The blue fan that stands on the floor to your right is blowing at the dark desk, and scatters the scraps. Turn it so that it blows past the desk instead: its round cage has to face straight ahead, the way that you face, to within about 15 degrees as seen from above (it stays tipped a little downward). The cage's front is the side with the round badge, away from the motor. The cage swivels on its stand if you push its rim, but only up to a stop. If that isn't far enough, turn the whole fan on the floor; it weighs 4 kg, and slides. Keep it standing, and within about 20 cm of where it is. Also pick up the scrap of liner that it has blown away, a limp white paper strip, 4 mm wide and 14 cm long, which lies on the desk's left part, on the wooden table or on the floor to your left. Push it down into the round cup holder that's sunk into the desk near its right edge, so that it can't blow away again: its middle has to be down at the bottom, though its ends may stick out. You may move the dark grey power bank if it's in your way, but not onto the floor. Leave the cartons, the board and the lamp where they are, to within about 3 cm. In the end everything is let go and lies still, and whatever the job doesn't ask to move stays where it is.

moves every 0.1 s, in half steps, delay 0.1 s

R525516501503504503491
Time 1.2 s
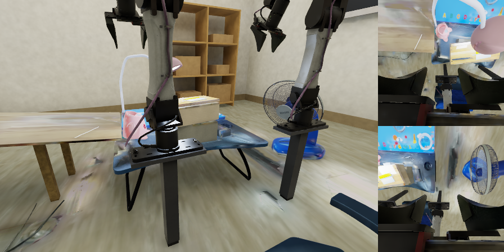C519 R590485487481589542593502538087 L446483429481587545592499539087

R550532501506510506491
R571540501510512509494
R551516505517506512500
R542508513523502513491
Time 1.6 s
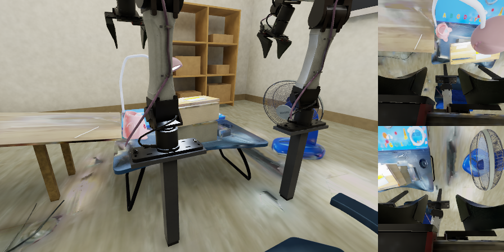C519 R600493486485591539596504529079 L446483429481587545592499539087

R543514515523500513491
R557528513521504513494
R544516513520500510500
R541514517522498511491
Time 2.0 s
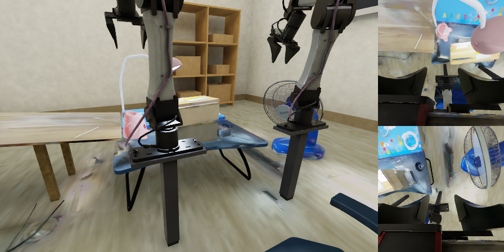C519 R610499486484588544597508521071 L446483429481587545592499539087

R545514518524498511491
R559526514524502511494
R542516513522500509500
R542514515525498508491
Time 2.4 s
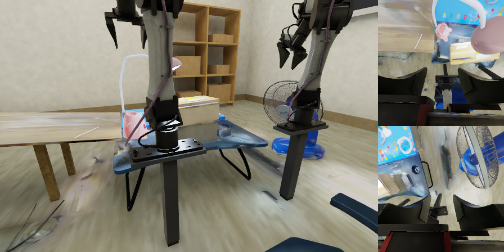C519 R622506486482585549598512514062 L446483429481587545592499539087

R547514516525498508491
R560522514524504509494
R545514516523500507500
R544518520521498506490
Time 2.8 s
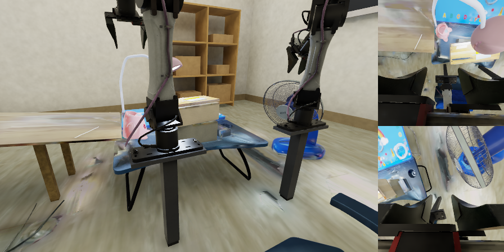C519 R631511486483581556599515508054 L446483429481587545592499539087

R550526521520500508491
R565538520519504512494
R549532517516500509500
R549530519518500510491
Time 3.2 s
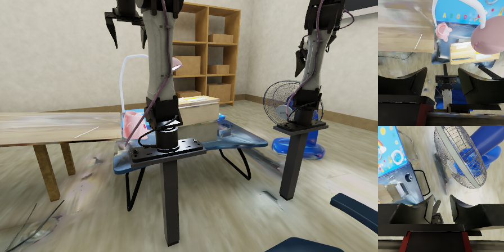C519 R640516486483578560598518503045 L446483429481587545592499539087

R552528520520500508491
R566536518520504510494
R552532516516502509500
R549530517519502508491
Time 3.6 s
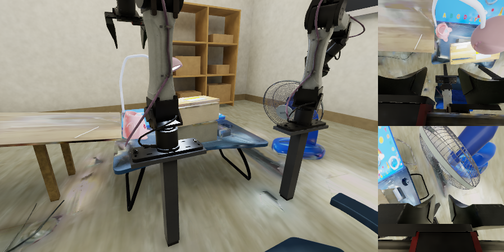C519 R651523487484575564597523497036 L446483429481587545592499539087

R553530518520502508491
R566538516520506510494
R552532516518504510500
R550530515518504510491
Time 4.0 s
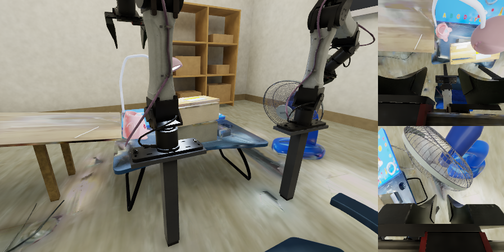C519 R660528488485572568596527493028 L446483429481587545592499539087

R554528516520504508491
R567536514520506510494
R556528515517504507500
R559520518519504506491
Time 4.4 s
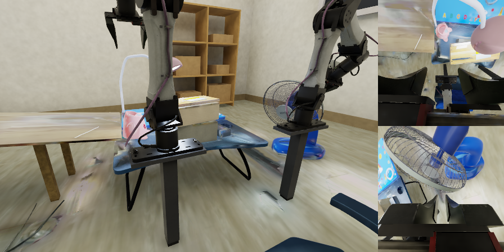C519 R670538487485568571593534487019 L446483429481587545592499539087

R568512523522504503491
R585516524524508503494
R569512521520506504500
R564516524520506504495
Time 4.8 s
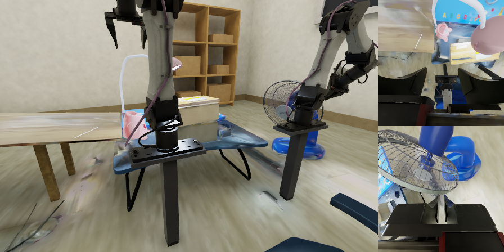C519 R680544487488565575592536484011 L446483429481587545592499539087

R565518528521506506495
R575526527522508509500
R566542537520504510496
R551548547519498508500
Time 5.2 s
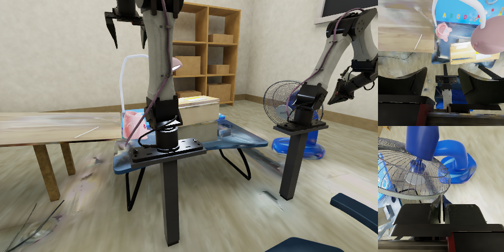C519 R690551489489561578590540481000 L446483429481587545592499539087

R538546555517494505500
R526538554515490505500
R513526554514488502500
R500518554512486502500
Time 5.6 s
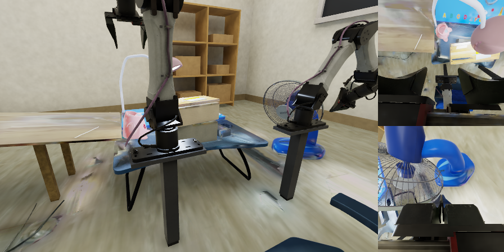C519 R695560493488560579589542483000 L446483429481587545592499539087

R496514549512486502500
R495512543511488503500
R498510535511490503500
R496508532510490503500
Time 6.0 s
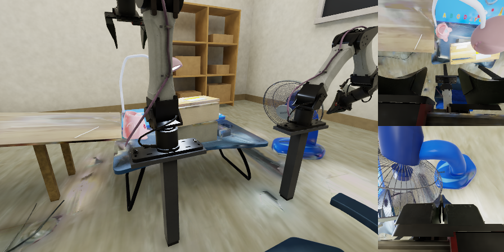C519 R695564498485559579590542486000 L446484429481587545592499539087

R495506532510490501500
R494506534510490501500
R492508533510490503500
R495506530510490503500
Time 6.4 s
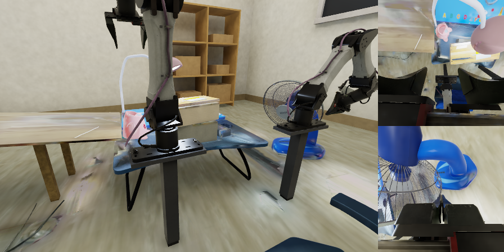C519 R695566500483559579590542488000 L446484429481587545592499539087

R494502525510490503500
R494498521510492503500
R492496520510492503500
R490496520510492503500
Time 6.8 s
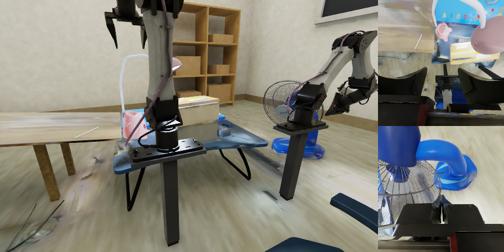C519 R696567500483559579590542488000 L446484429481587545592499539087

R490496518510492503500
R491496516508494502500
R495496511506496502500
R498498506
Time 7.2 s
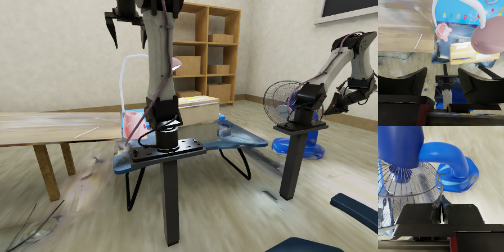C519 R695567502480556580590543492000 L446484429481587545592499539087

hold
hold
hold
hold
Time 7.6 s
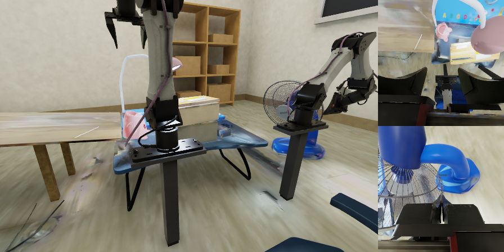C519 R695566503479555581590544493000 L446484429481587545592499539087

R475506494
R448510491
R420510480499498502500
R415488478502498499500
R426458496512484495500
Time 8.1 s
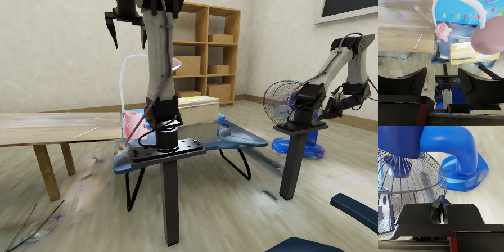C519 R685573499478556580589545493000 L446484429481587545592499539087

R417456512515470500500
R410460529518456503500
R393462536519450512500
R376462550521450519500
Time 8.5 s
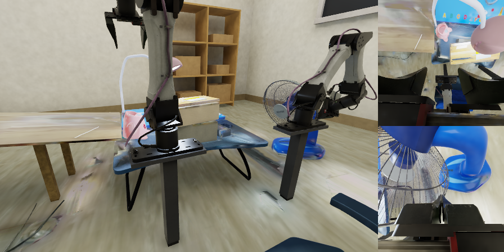C519 R681572500473555579592539504000 L446484429481587545592499539087

R365466559521452527500
R358474553523454526500
R366486535520458523500
R377494519521468515500
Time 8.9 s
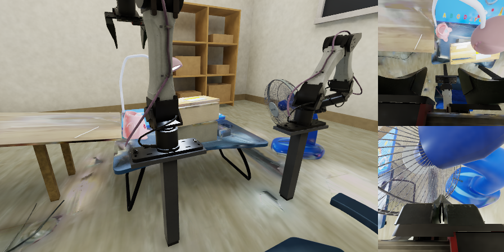C519 R666567511453544576588534534000 L446484429481587545592499539087

R383498519523476507500
R387498528525494495500
R398490546524510484500
R431470563524520476500
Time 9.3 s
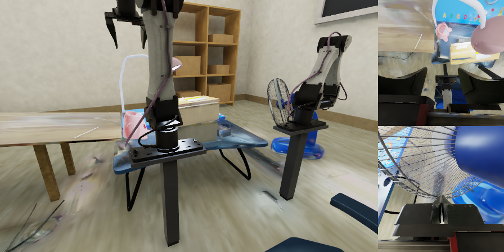C519 R650572512446538575584533544000 L446484429481587545592499539087

R476454580527528466500
R510448576526532468500
R525446568524530470500
R531444564523528473500
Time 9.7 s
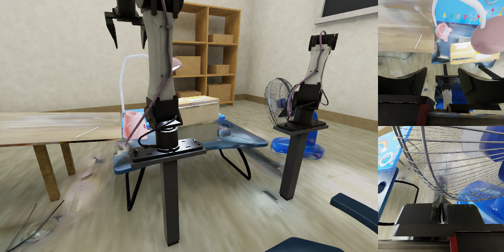C519 R637574518452538579587526541000 L446484429481587545592499539087

R531444562523524473500
R530446559523524473500
R531448557523524473500
R529452557520522475500
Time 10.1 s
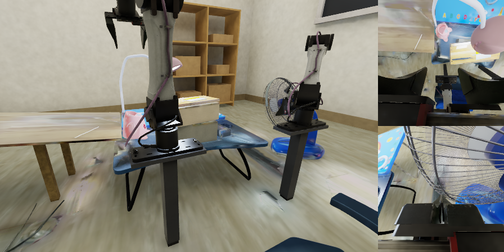C519 R635573524457538582590520538000 L446484429481587545592499539087

R527454554520522477500
R526456554519522479500
R524458553519522479500
R524458558519522479500
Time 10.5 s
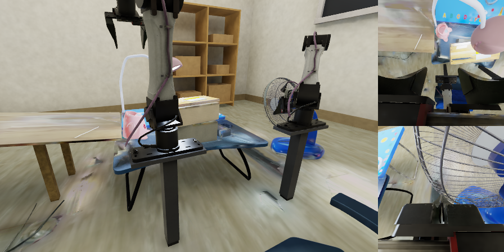C519 R633572528461539583592516536000 L446484429481587545592499539087

R526458558519522479500
R528460561518524481500
R531462564518526481500
R532460566518526481500
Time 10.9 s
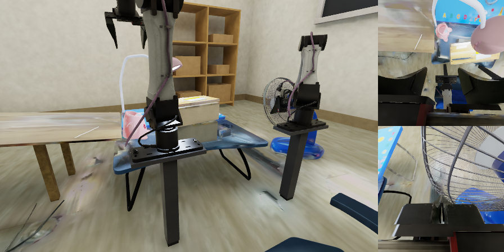C519 R630572531463540584593513535000 L446484429481587545592499539087

R534458569520528481500
R536458567520528483500
R536456567520528483500
R540454560519526485500
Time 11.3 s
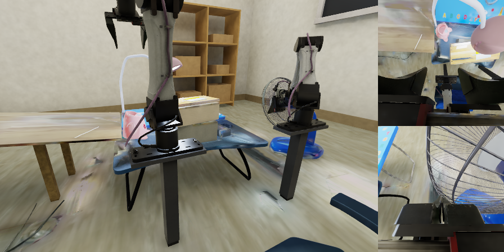C519 R627573536467541585594509533000 L446484429481587545592499539087

R545454551519526487500
R549450532518524489500
R551446518518522489500
R553444510518522489500
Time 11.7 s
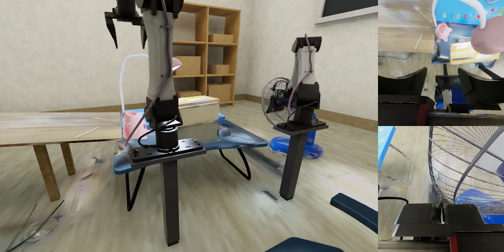C519 R627573537468541585595509531000 L446484429481587545592499539087

R549442504518522489500
R548440500518520489500
R547440496517520491500
R545438495516518490500
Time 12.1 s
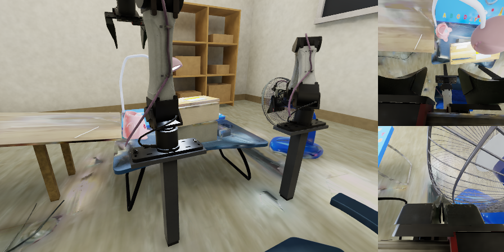C519 R628572536470540587595507529000 L446484429481587545592499539087

R540440491515516492500
R538444493513514491500
R534448498513514491500
R531452501512512493500
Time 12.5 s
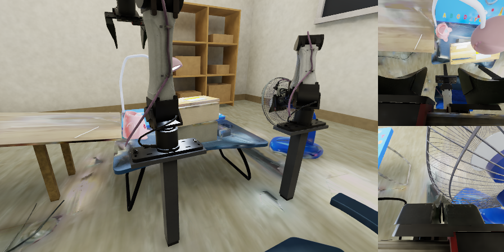C519 R630570535472539588596506527000 L446484429481587545592499539087

R529454502512512493500
R529454502512512493500
R529454502512512493500
R525458506511512493500
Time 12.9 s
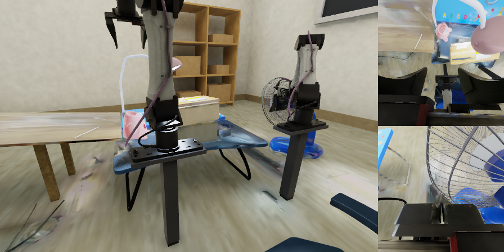C519 R630569534473538588596505527000 L446484429481587545592499539087

R520468508508510494500
R515482507506506495500
R506496500
R502502499
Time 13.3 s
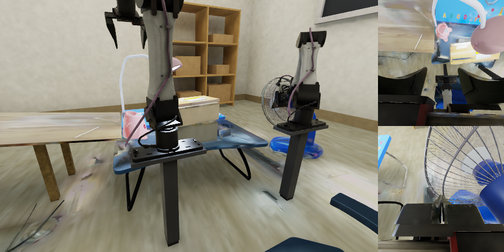C519 R633564535478535591597500523000 L446484429481587545592499539087

hold
R499504498
R499504498
R496504499
R499504498
R499504498
R498504499
R497504497
R499504498
R499474477488498498522
R501444456476496495522
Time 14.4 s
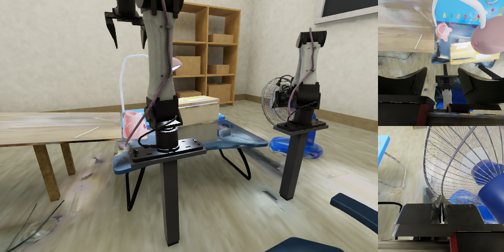C519 R634564535479535591597501523004 L446484429481587545592499539087

R504416439467496492539
R504412430461494490523
R500442416450492491535
R498462411442492493523
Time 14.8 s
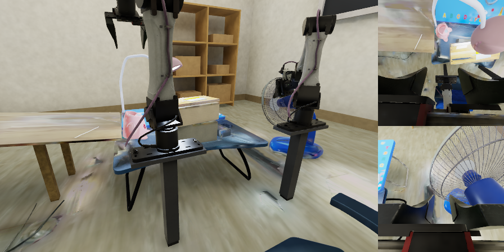C519 R635545529480541589597497523047 L446484429481587545592499539087

R497460407439492494536
R495450405439490494523
R494472423453492496514
R491500441463492499500
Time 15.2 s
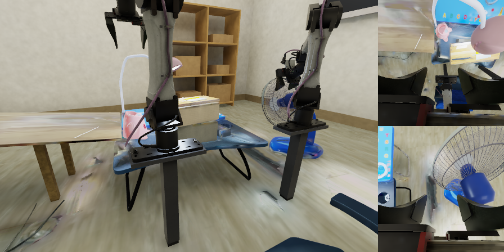C519 R637531520482560578597496525086 L446484429481587545592499539087

R487526454472494502500
R490524470479494502500
R494512484487494500500
R497506489492496500500
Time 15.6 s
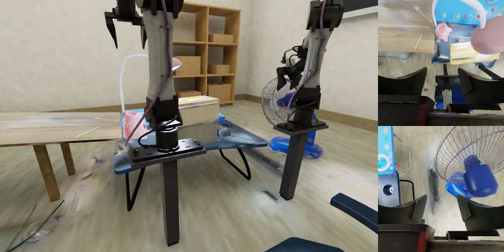C519 R636534515480567572596500527086 L446484429481587545592499539087

R497504495494496500500
hold
hold
R498506499
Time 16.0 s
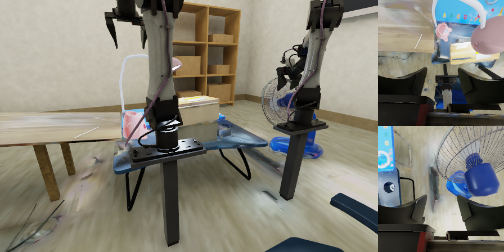C519 R635533514480568570596499528086 L446484429481587545592499539087

R498508499
R500508500
R500506500
hold
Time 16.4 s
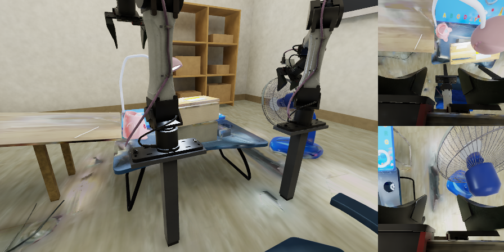C519 R635534514479569569596500528086 L446484429481587545592499539087

hold
hold
L474516496496504501491
L450532491491510503491
L428548489486514504494
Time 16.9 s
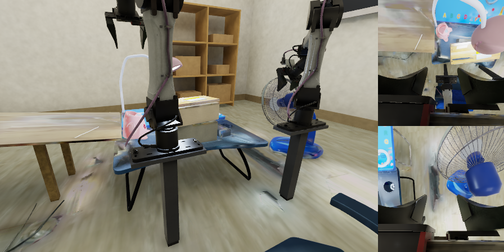C519 R635534514479569569596501528086 L444484428481588544592500539081

L440544498489514503500
L441542503491518503490
L437542502491522503490
L425548498491522503494
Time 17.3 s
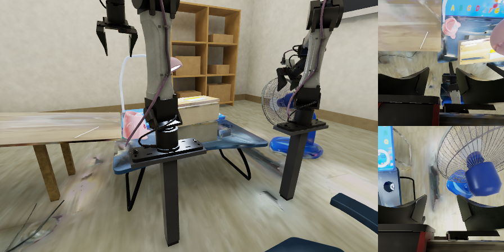C519 R635534514479569569596501528086 L435491426481591538593505535072

L439542500491520502500
L441544501491522502491
L439542502491522502491
L426550496489522503494
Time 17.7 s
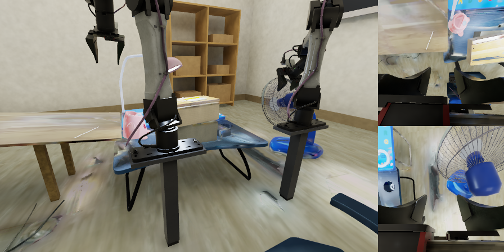C519 R635534514479569569596501528086 L423498424482593532596509527060

L440542498491518502500
L437540500493520504491
L434538497493520504491
L421546493490520505494
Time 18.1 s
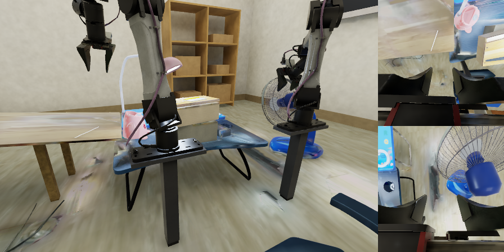C519 R635534514479569569596501528086 L414505423484595528597511520051

L432538496491516503500
L432536498492518506492
L429534499491518510492
L422542495489518509495
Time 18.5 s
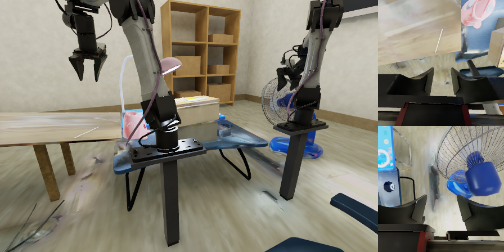C519 R635534514479569569596501528086 L406513422487596524599511512043

L429560499488516507495
L439572502486514504495
L451568504488512505500
L469576507489508501500
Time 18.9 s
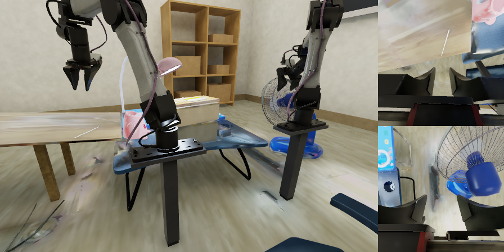C519 R635534514479569569596501528086 L397523423486597519599513505039

L484588510490506497500
L493594515489504495500
L497576511491504495500
L500566515493504496500
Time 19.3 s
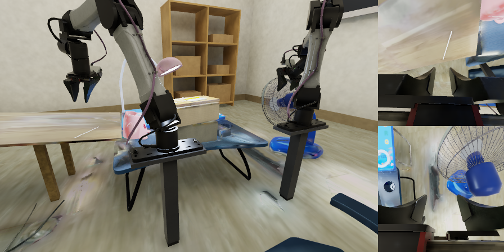C519 R635534514479569569596501528086 L395535424489598516599511503039

L504556516495502496500
L506554514495502496500
L507554511494500494500
L508550507494500494500
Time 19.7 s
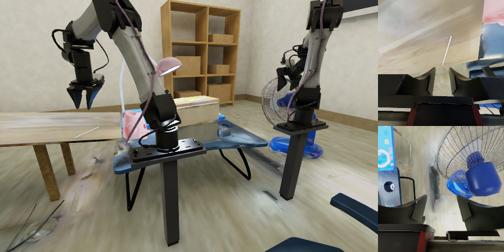C519 R635534514479569569596501528086 L395541427490598515599510501039

L507544504494498494500
L510540503493498496500
L512538502494498494500
L512538502494498494500
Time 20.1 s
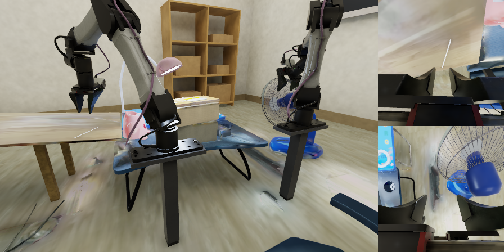C519 R635534514479569569596501528086 L395545428490598515599510501039

L512538502494498494500
L511534499494498494500
L511528497494498494500
L512524495494498494500
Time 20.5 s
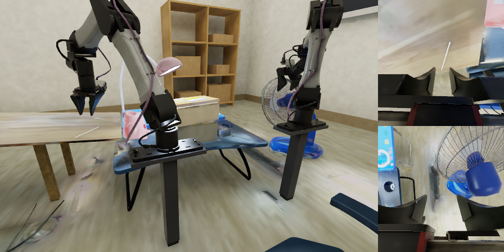C519 R635534514479569569596501528086 L395547428490598515600510501039

L510522495494498494500
L512522495494498494500
L510522495494498494500
L510518495495500496500
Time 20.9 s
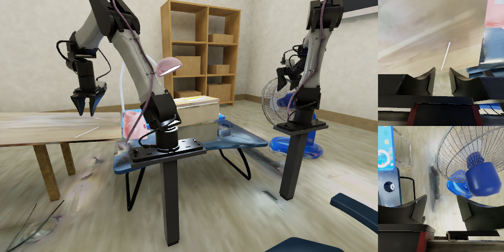C519 R635534514479569569596501528086 L396548428491599514600509501039

L508510494
L506504495
hold
hold
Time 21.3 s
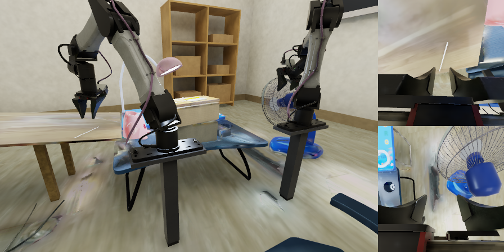C519 R635534514479569570596501528086 L397550428493599512600507501039

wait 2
L499496502
L499496502
L499496502
L499496502
L500496500
L498496499
L497522495
L498544491500498500500
L497550489
L492548491
L489544497
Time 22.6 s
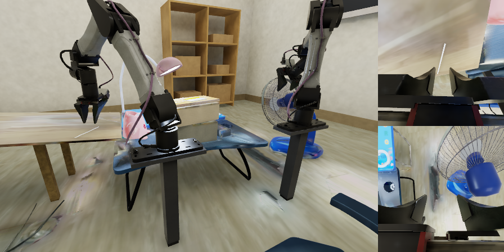C519 R635534514479569570596501528086 L398556427493599511600507501039

L490540497
L492540498
L493538496
L493538496
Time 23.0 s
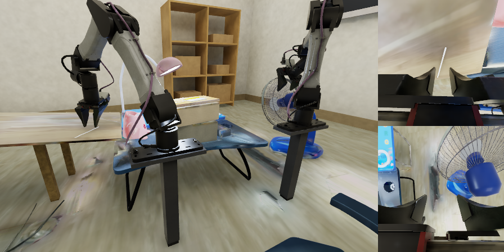C519 R635534514479569570596501528086 L398559427492599512600508501039

L495532494
L495530494
L496530493
L496532493
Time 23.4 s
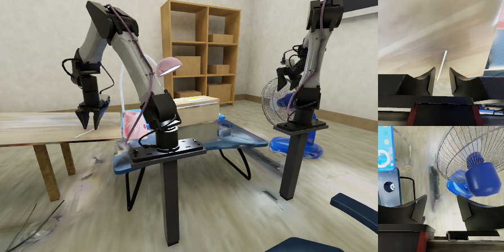C519 R635534514479569570596501528086 L397562427491599513600509501039

L498534491
L498530491
L498522491
L498520493
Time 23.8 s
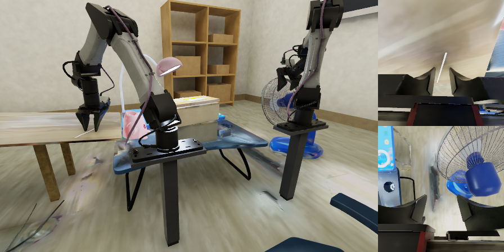C519 R635534514479569570596501528086 L398564427491599513600509501039

L498520493
L498520493
L498520493
L498520493
L498520493
L498520493
L498520493
L498520493
L498520493
L498520493
L498520493499498498461
L498520493499498498461
L494518494498500499480
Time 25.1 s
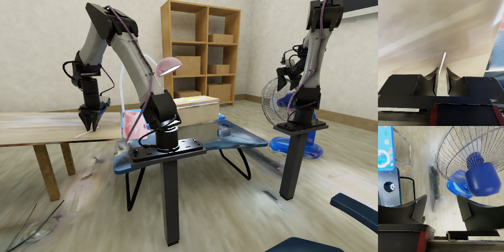C519 R635534514479569570596501528086 L398564427492599513600508502003

L494518494
L494518494
L494518494
L491506495
L488494498
L488472498
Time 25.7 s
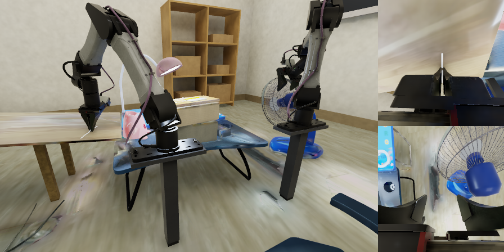C519 R635534514479569570596501528086 L398564427492599513600508502002

L486452498
L489416495
L497380491
L506394487
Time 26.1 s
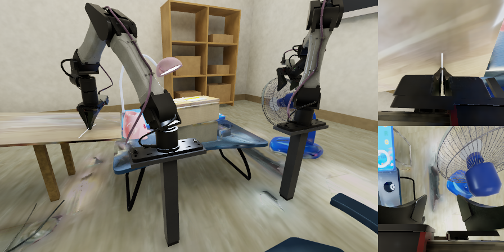C519 R635534514479569570596501528086 L395560428492599512600508503002

L510412486
L510428486
L507432490
L502432494505502506498
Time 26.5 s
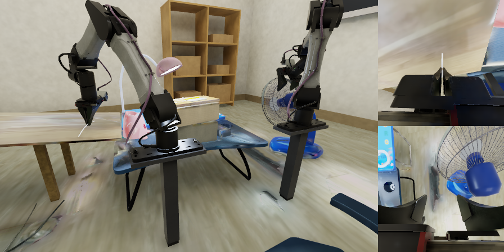C519 R635534514479569570596501528086 L397557427494599510600505502002

L499432496506502506498
L497438497506500508498
L498454499505500506498
L502478501
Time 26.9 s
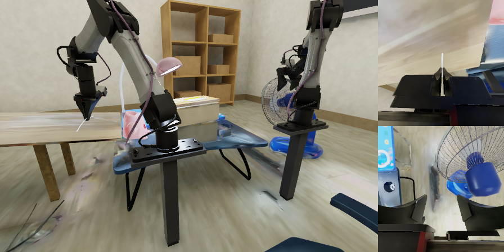C519 R635534514479569570596501528086 L396549427491599513600509502003

L504498499
L504508499
L502508501
L501508502
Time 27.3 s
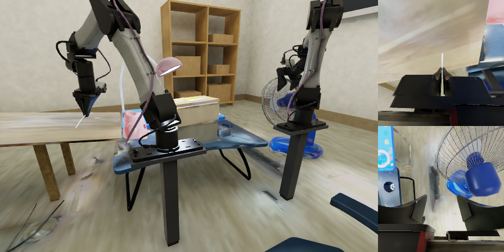C519 R635534514479569570596501528086 L396548426491599513600509502003

L501508502
L501508502
L501508502
L499508502
L499508502
L499506502
L496460493501500502498
L492412485504500507498
L486366477507500511498
L484332470510500516498
L492320464510500516498
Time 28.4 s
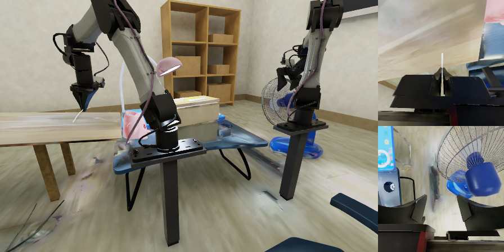C519 R635534514479569570596501528086 L393535425487598515599513503003

L506328460509500511498
L534358462507502504498
L555384462504500499498
L583414469504500495498
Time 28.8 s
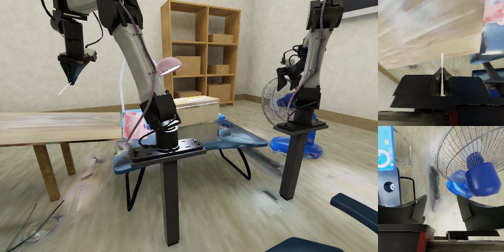C519 R635534514479569570596501528086 L393512422479596520598520504003

L594428478506500494498
L587444489508498494498
L597466498509498490498
L604486502508496488498
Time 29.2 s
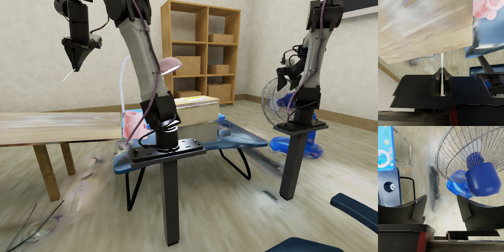C519 R635534514479569570596501528086 L402503418478595521598521504003

L611496505508494486498
L586492505509494490498
L584488507511494491498
L586492505511492491498
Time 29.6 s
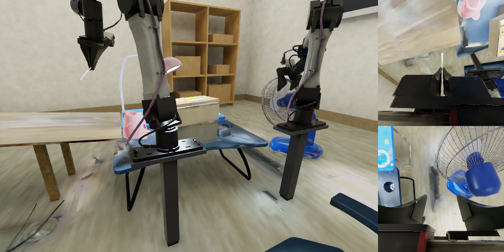C519 R635534514479569570596501528086 L416502418482596523598517505003

L603496506512494489498
L586494507511494491498
L584490507513492491498
L588494506512492489498
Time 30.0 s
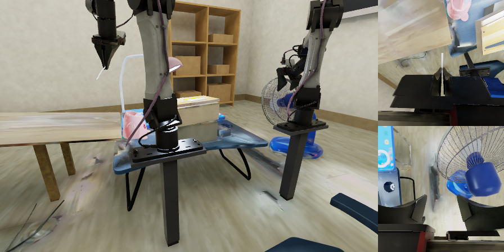C519 R635534514479569570596501528086 L428501419485596525599514506003

L603498506512492489498
L586496507512492489498
L584494505512492489498
L587496503510490488498
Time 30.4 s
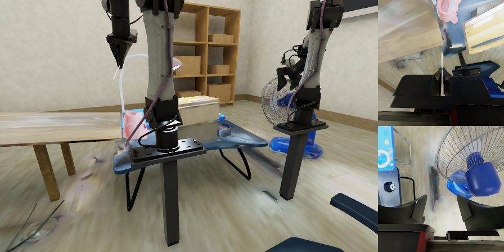C519 R635534514479569570596501528086 L441501420487595528599512508003

L601502504508492488498
L585500501507492490498
L582500500507492490498
L583502502507492490498
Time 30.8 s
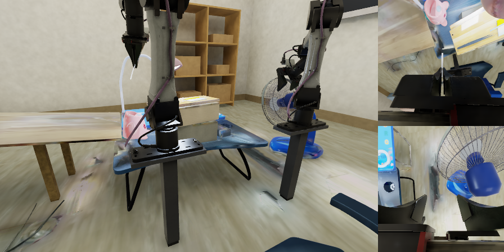C519 R635534514479569570596501528086 L454500421490595531599508507003

L594504506505494489498
L573502501504494493498
L570504504504494493498
L573508507504496495498
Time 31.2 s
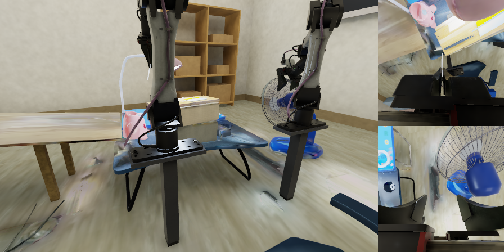C519 R635534514479569570596501528086 L467501423496594533600503505003

L584510513504500495498
L564506511506498495498
L557506519507498496498
L561508527509502498498
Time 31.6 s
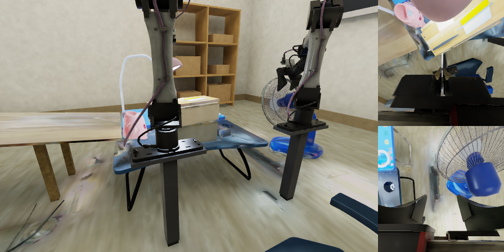C519 R635534514479569570596501528086 L479502424500595531600500500003

L576512538511508499498
L559512534511504499498
L554518542509506498498
L558520549507510498498
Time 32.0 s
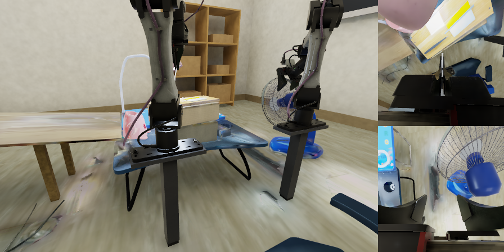C519 R635534514479569570596501528086 L490503427504594534600499491003

L573524556507516498498
L562520550507512498498
L561514554511512499498
L563512561513514498498
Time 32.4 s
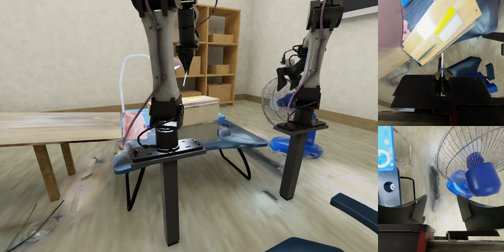C519 R635534514479569570596501528086 L500508431507595531598499481003

L575514569513520498498
L562508563514514496498
L561506567516514496498
L565508568516514494498
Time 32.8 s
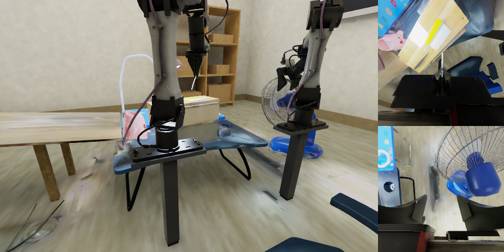C519 R635534514479569570596501528086 L509512437510595530596499471003

L575512577516518494498
L562512565514514496498
L561514569514514496498
L562514571514514494498
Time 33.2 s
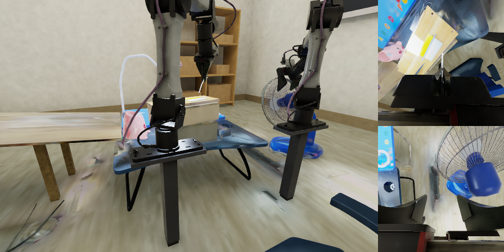C519 R635534514479569570596501528086 L518516444512594530593499464003

L572518580514516494498
L561516567512514493498
L561518567512512493498
L560520570512510493498
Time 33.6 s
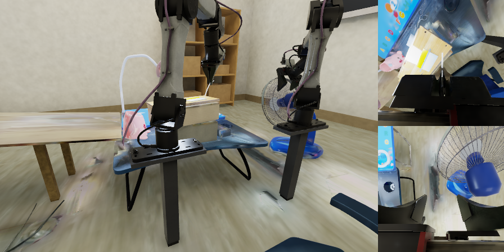C519 R635534514479569570596501528086 L524520451514594531591500459003

L569524582512510493498
L559522568512510493498
L557526567512508493498
L558526570512508493498
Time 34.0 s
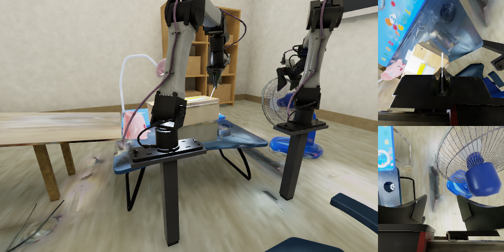C519 R635534514479569570596501528086 L532525460515594532590500456003

L567530583513508491498
L558528570511506493498
L554536562510506495498
L554540562508506494498
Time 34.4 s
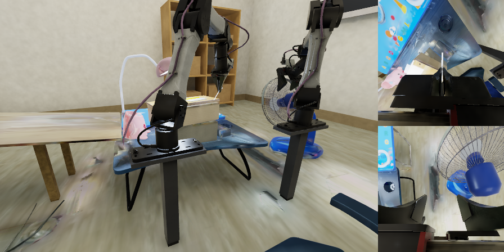C519 R635534514479569570596501528086 L538531469517593533589500454003

L561546573511506493498
L549538559508506494498
L545548551507506496498
L544552549507506496498
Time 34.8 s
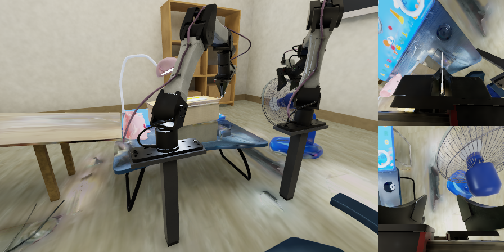C519 R635534514479569570596501528086 L543538476517593533588500453003

L549564559508506494498
L542552546506504494498
L537560543506504495498
L536562540506504495498
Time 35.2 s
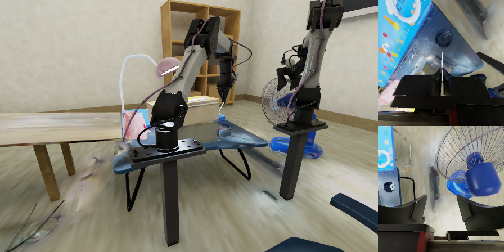C519 R635534514479569570596501528086 L546547481517593532588500453003

L540570548506504494498
L536566538506504495498
L532562533506504495498
L531550530506504495498
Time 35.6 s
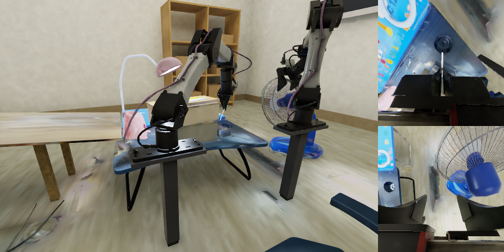C519 R635534514479569570596501528086 L548559485516594531588500453003

L534540533508504494498
L532538533508504494498
L528536523506504495498
L525532520506504495498
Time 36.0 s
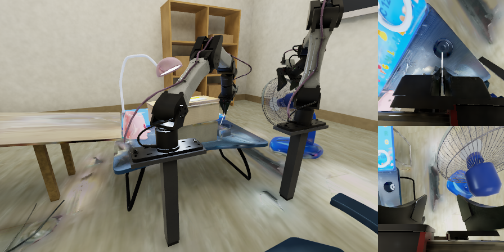C519 R635534514479569570596501528086 L550564488517593532588500453003

L525528520504504495498
L523526520506504495498
L524526518504504495498
L519530512
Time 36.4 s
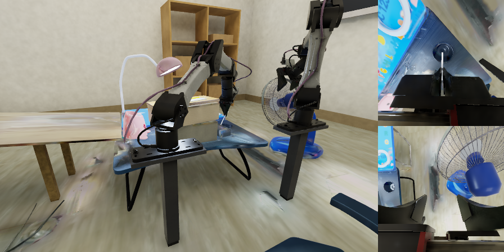C519 R635534514479569570596501528086 L551566490517593532588500452003

L521528513
L519522508
L519516508
L517512507
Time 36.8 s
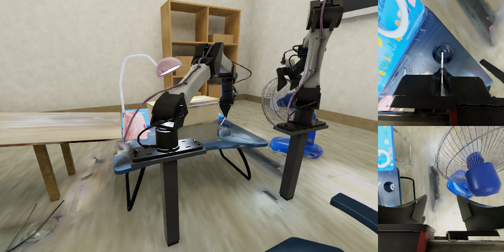C519 R635534514479569570596501528086 L551568490517593532588501452003

L517512507
L517512505
L517512505
L515508505
L511502503
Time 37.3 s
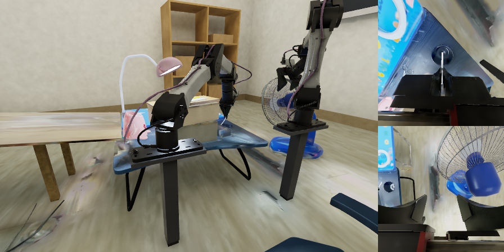C519 R635534514479569570596501528086 L552570491518593532588500452003

L507498504
L503496503
hold
hold
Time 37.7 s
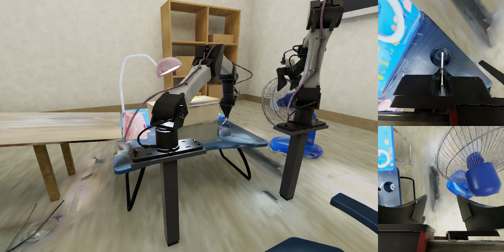C519 R635534514479569570596501528086 L554570491519592533587499451003

hold
hold
hold
hold
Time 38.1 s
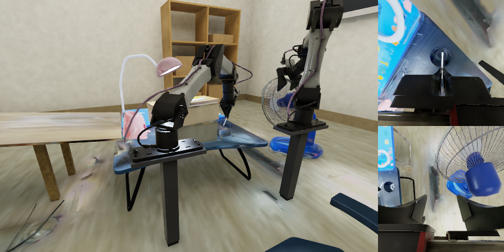C519 R635534514479569570596501528086 L554570491519592533587499451003

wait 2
L499526504
L501554511
L500574513
L500582513
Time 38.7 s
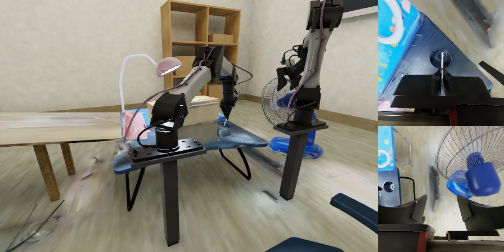C519 R635534514479569570596501528086 L554575492519593533587499451003

L499554510
L502532515
L499530510
L500524508
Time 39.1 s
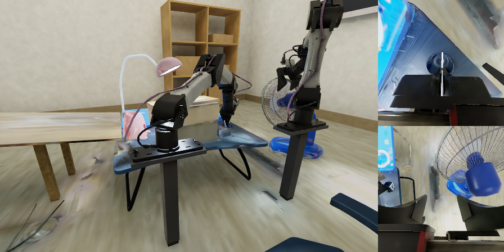C519 R635534514479569570596501528086 L554583492519593532587499451003

L498528506
L497530503
L496536501
L493536496
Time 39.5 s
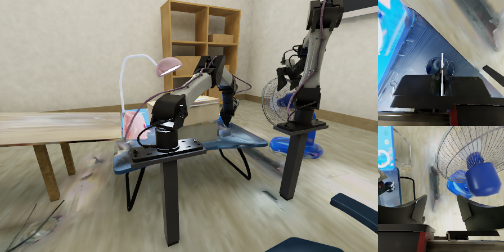C519 R635534514479569570596501528086 L555585494520592534587499451003

L493534496
L492528498
L492530498
L493536496
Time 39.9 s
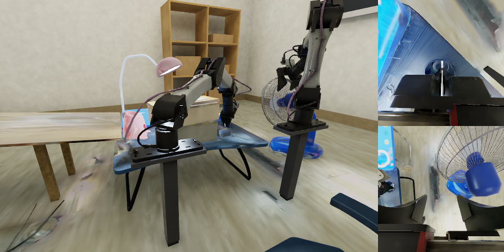C519 R635534514479569570596501528086 L555587494520592534587499451003

L492534493
L492530493
L490528493
L490530493
L490528493
L492530493
L492528493
L492528491
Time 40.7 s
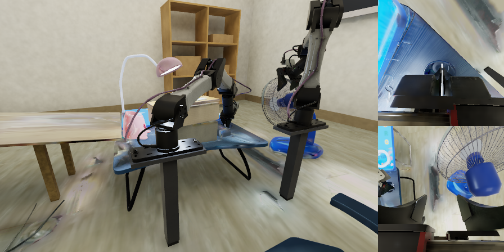C519 R635534514479569570596501528086 L555588494520592534587499451003

L494526492
L495524490
L495524490
L494524492
L494524492
L494524492
L495524490
L495524490
L495524490
L495524490
L495524490497498503514
L494524492497498503514
L494524492497498503511
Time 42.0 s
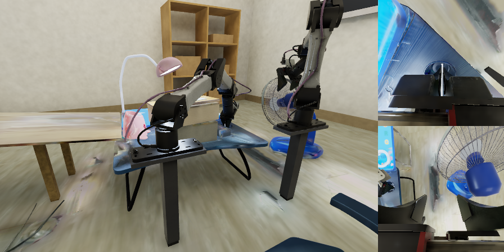C519 R635534514479569570596501528086 L554588495520592535587500451015

L497524489
L498526487
L498524487
L496496486
L496468484
L495438482
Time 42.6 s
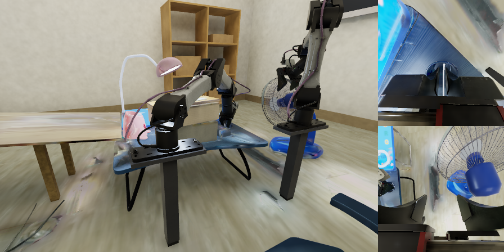C519 R635534514479569570596501528086 L554588495520592535587500451015

L492410479
L488372471495498503523
L486336469498498501523
L495340482501498498535
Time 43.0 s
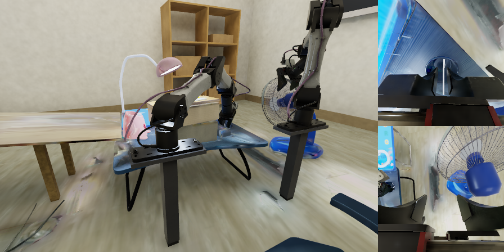C519 R635534514479569570596501528086 L553586492518593532587500451031

L492330477501498498522
L490330472501498498513
L490356472
L494378479
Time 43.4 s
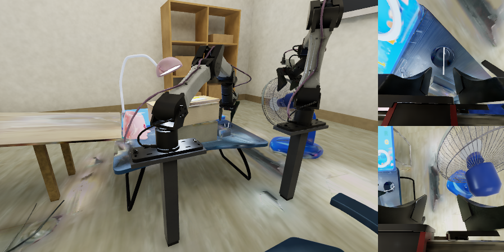C519 R635534514479569570596501528086 L551570490518593532587500451059

L496406484
L496424484
L498426487
L499424489
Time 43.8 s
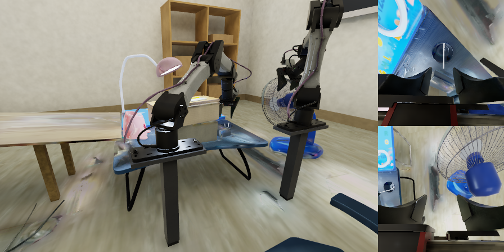C519 R635534514479569570596501528086 L551567489517593531587500451059

L502426492
L503434497506498495500
L506450502506500495500
L506476502
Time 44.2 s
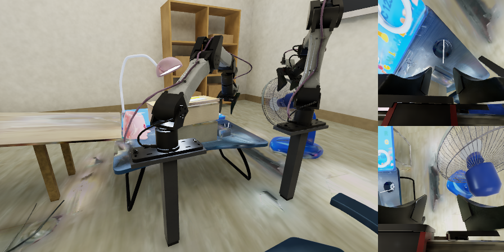C519 R635534514479569570596501528086 L551558488519593533587500451059

hold
L500512500
L501512502
L501510504
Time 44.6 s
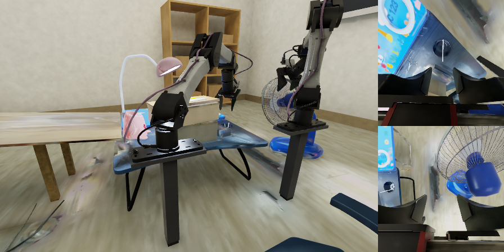C519 R635534514479569570596501528086 L551557488519593533587500451059

L501510504
L499512502
L499514502
L499514502
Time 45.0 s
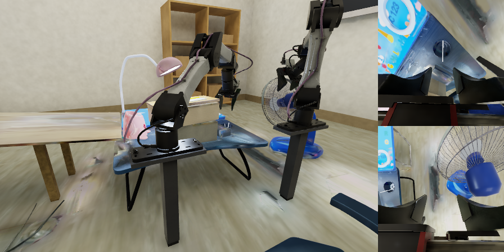C519 R635534514479569570596501528086 L551556488519592533587500451059

L499514502
L498514499
L497516497
L499512498
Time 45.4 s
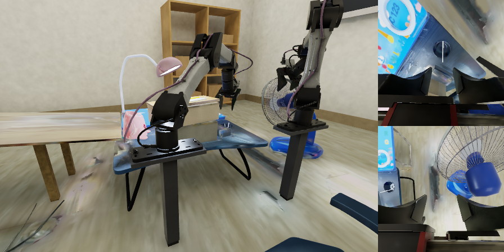C519 R635534514479569570596501528086 L551557488519592533587500451059

L498508499
L498506499
L498504499
hold
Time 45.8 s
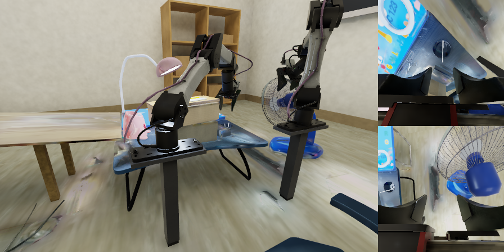C519 R635534514479569570596501528086 L551558488519593533587500451059

hold
hold
hold
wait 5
L501496502
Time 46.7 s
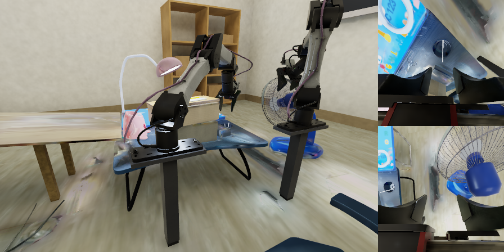C519 R635534514479569570596501528086 L551558488518593532587500451059

L501496502
L501496502
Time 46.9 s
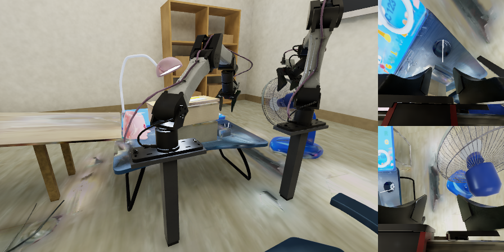C519 R635534514479569570596501528086 L551558488518593532587500451059

done
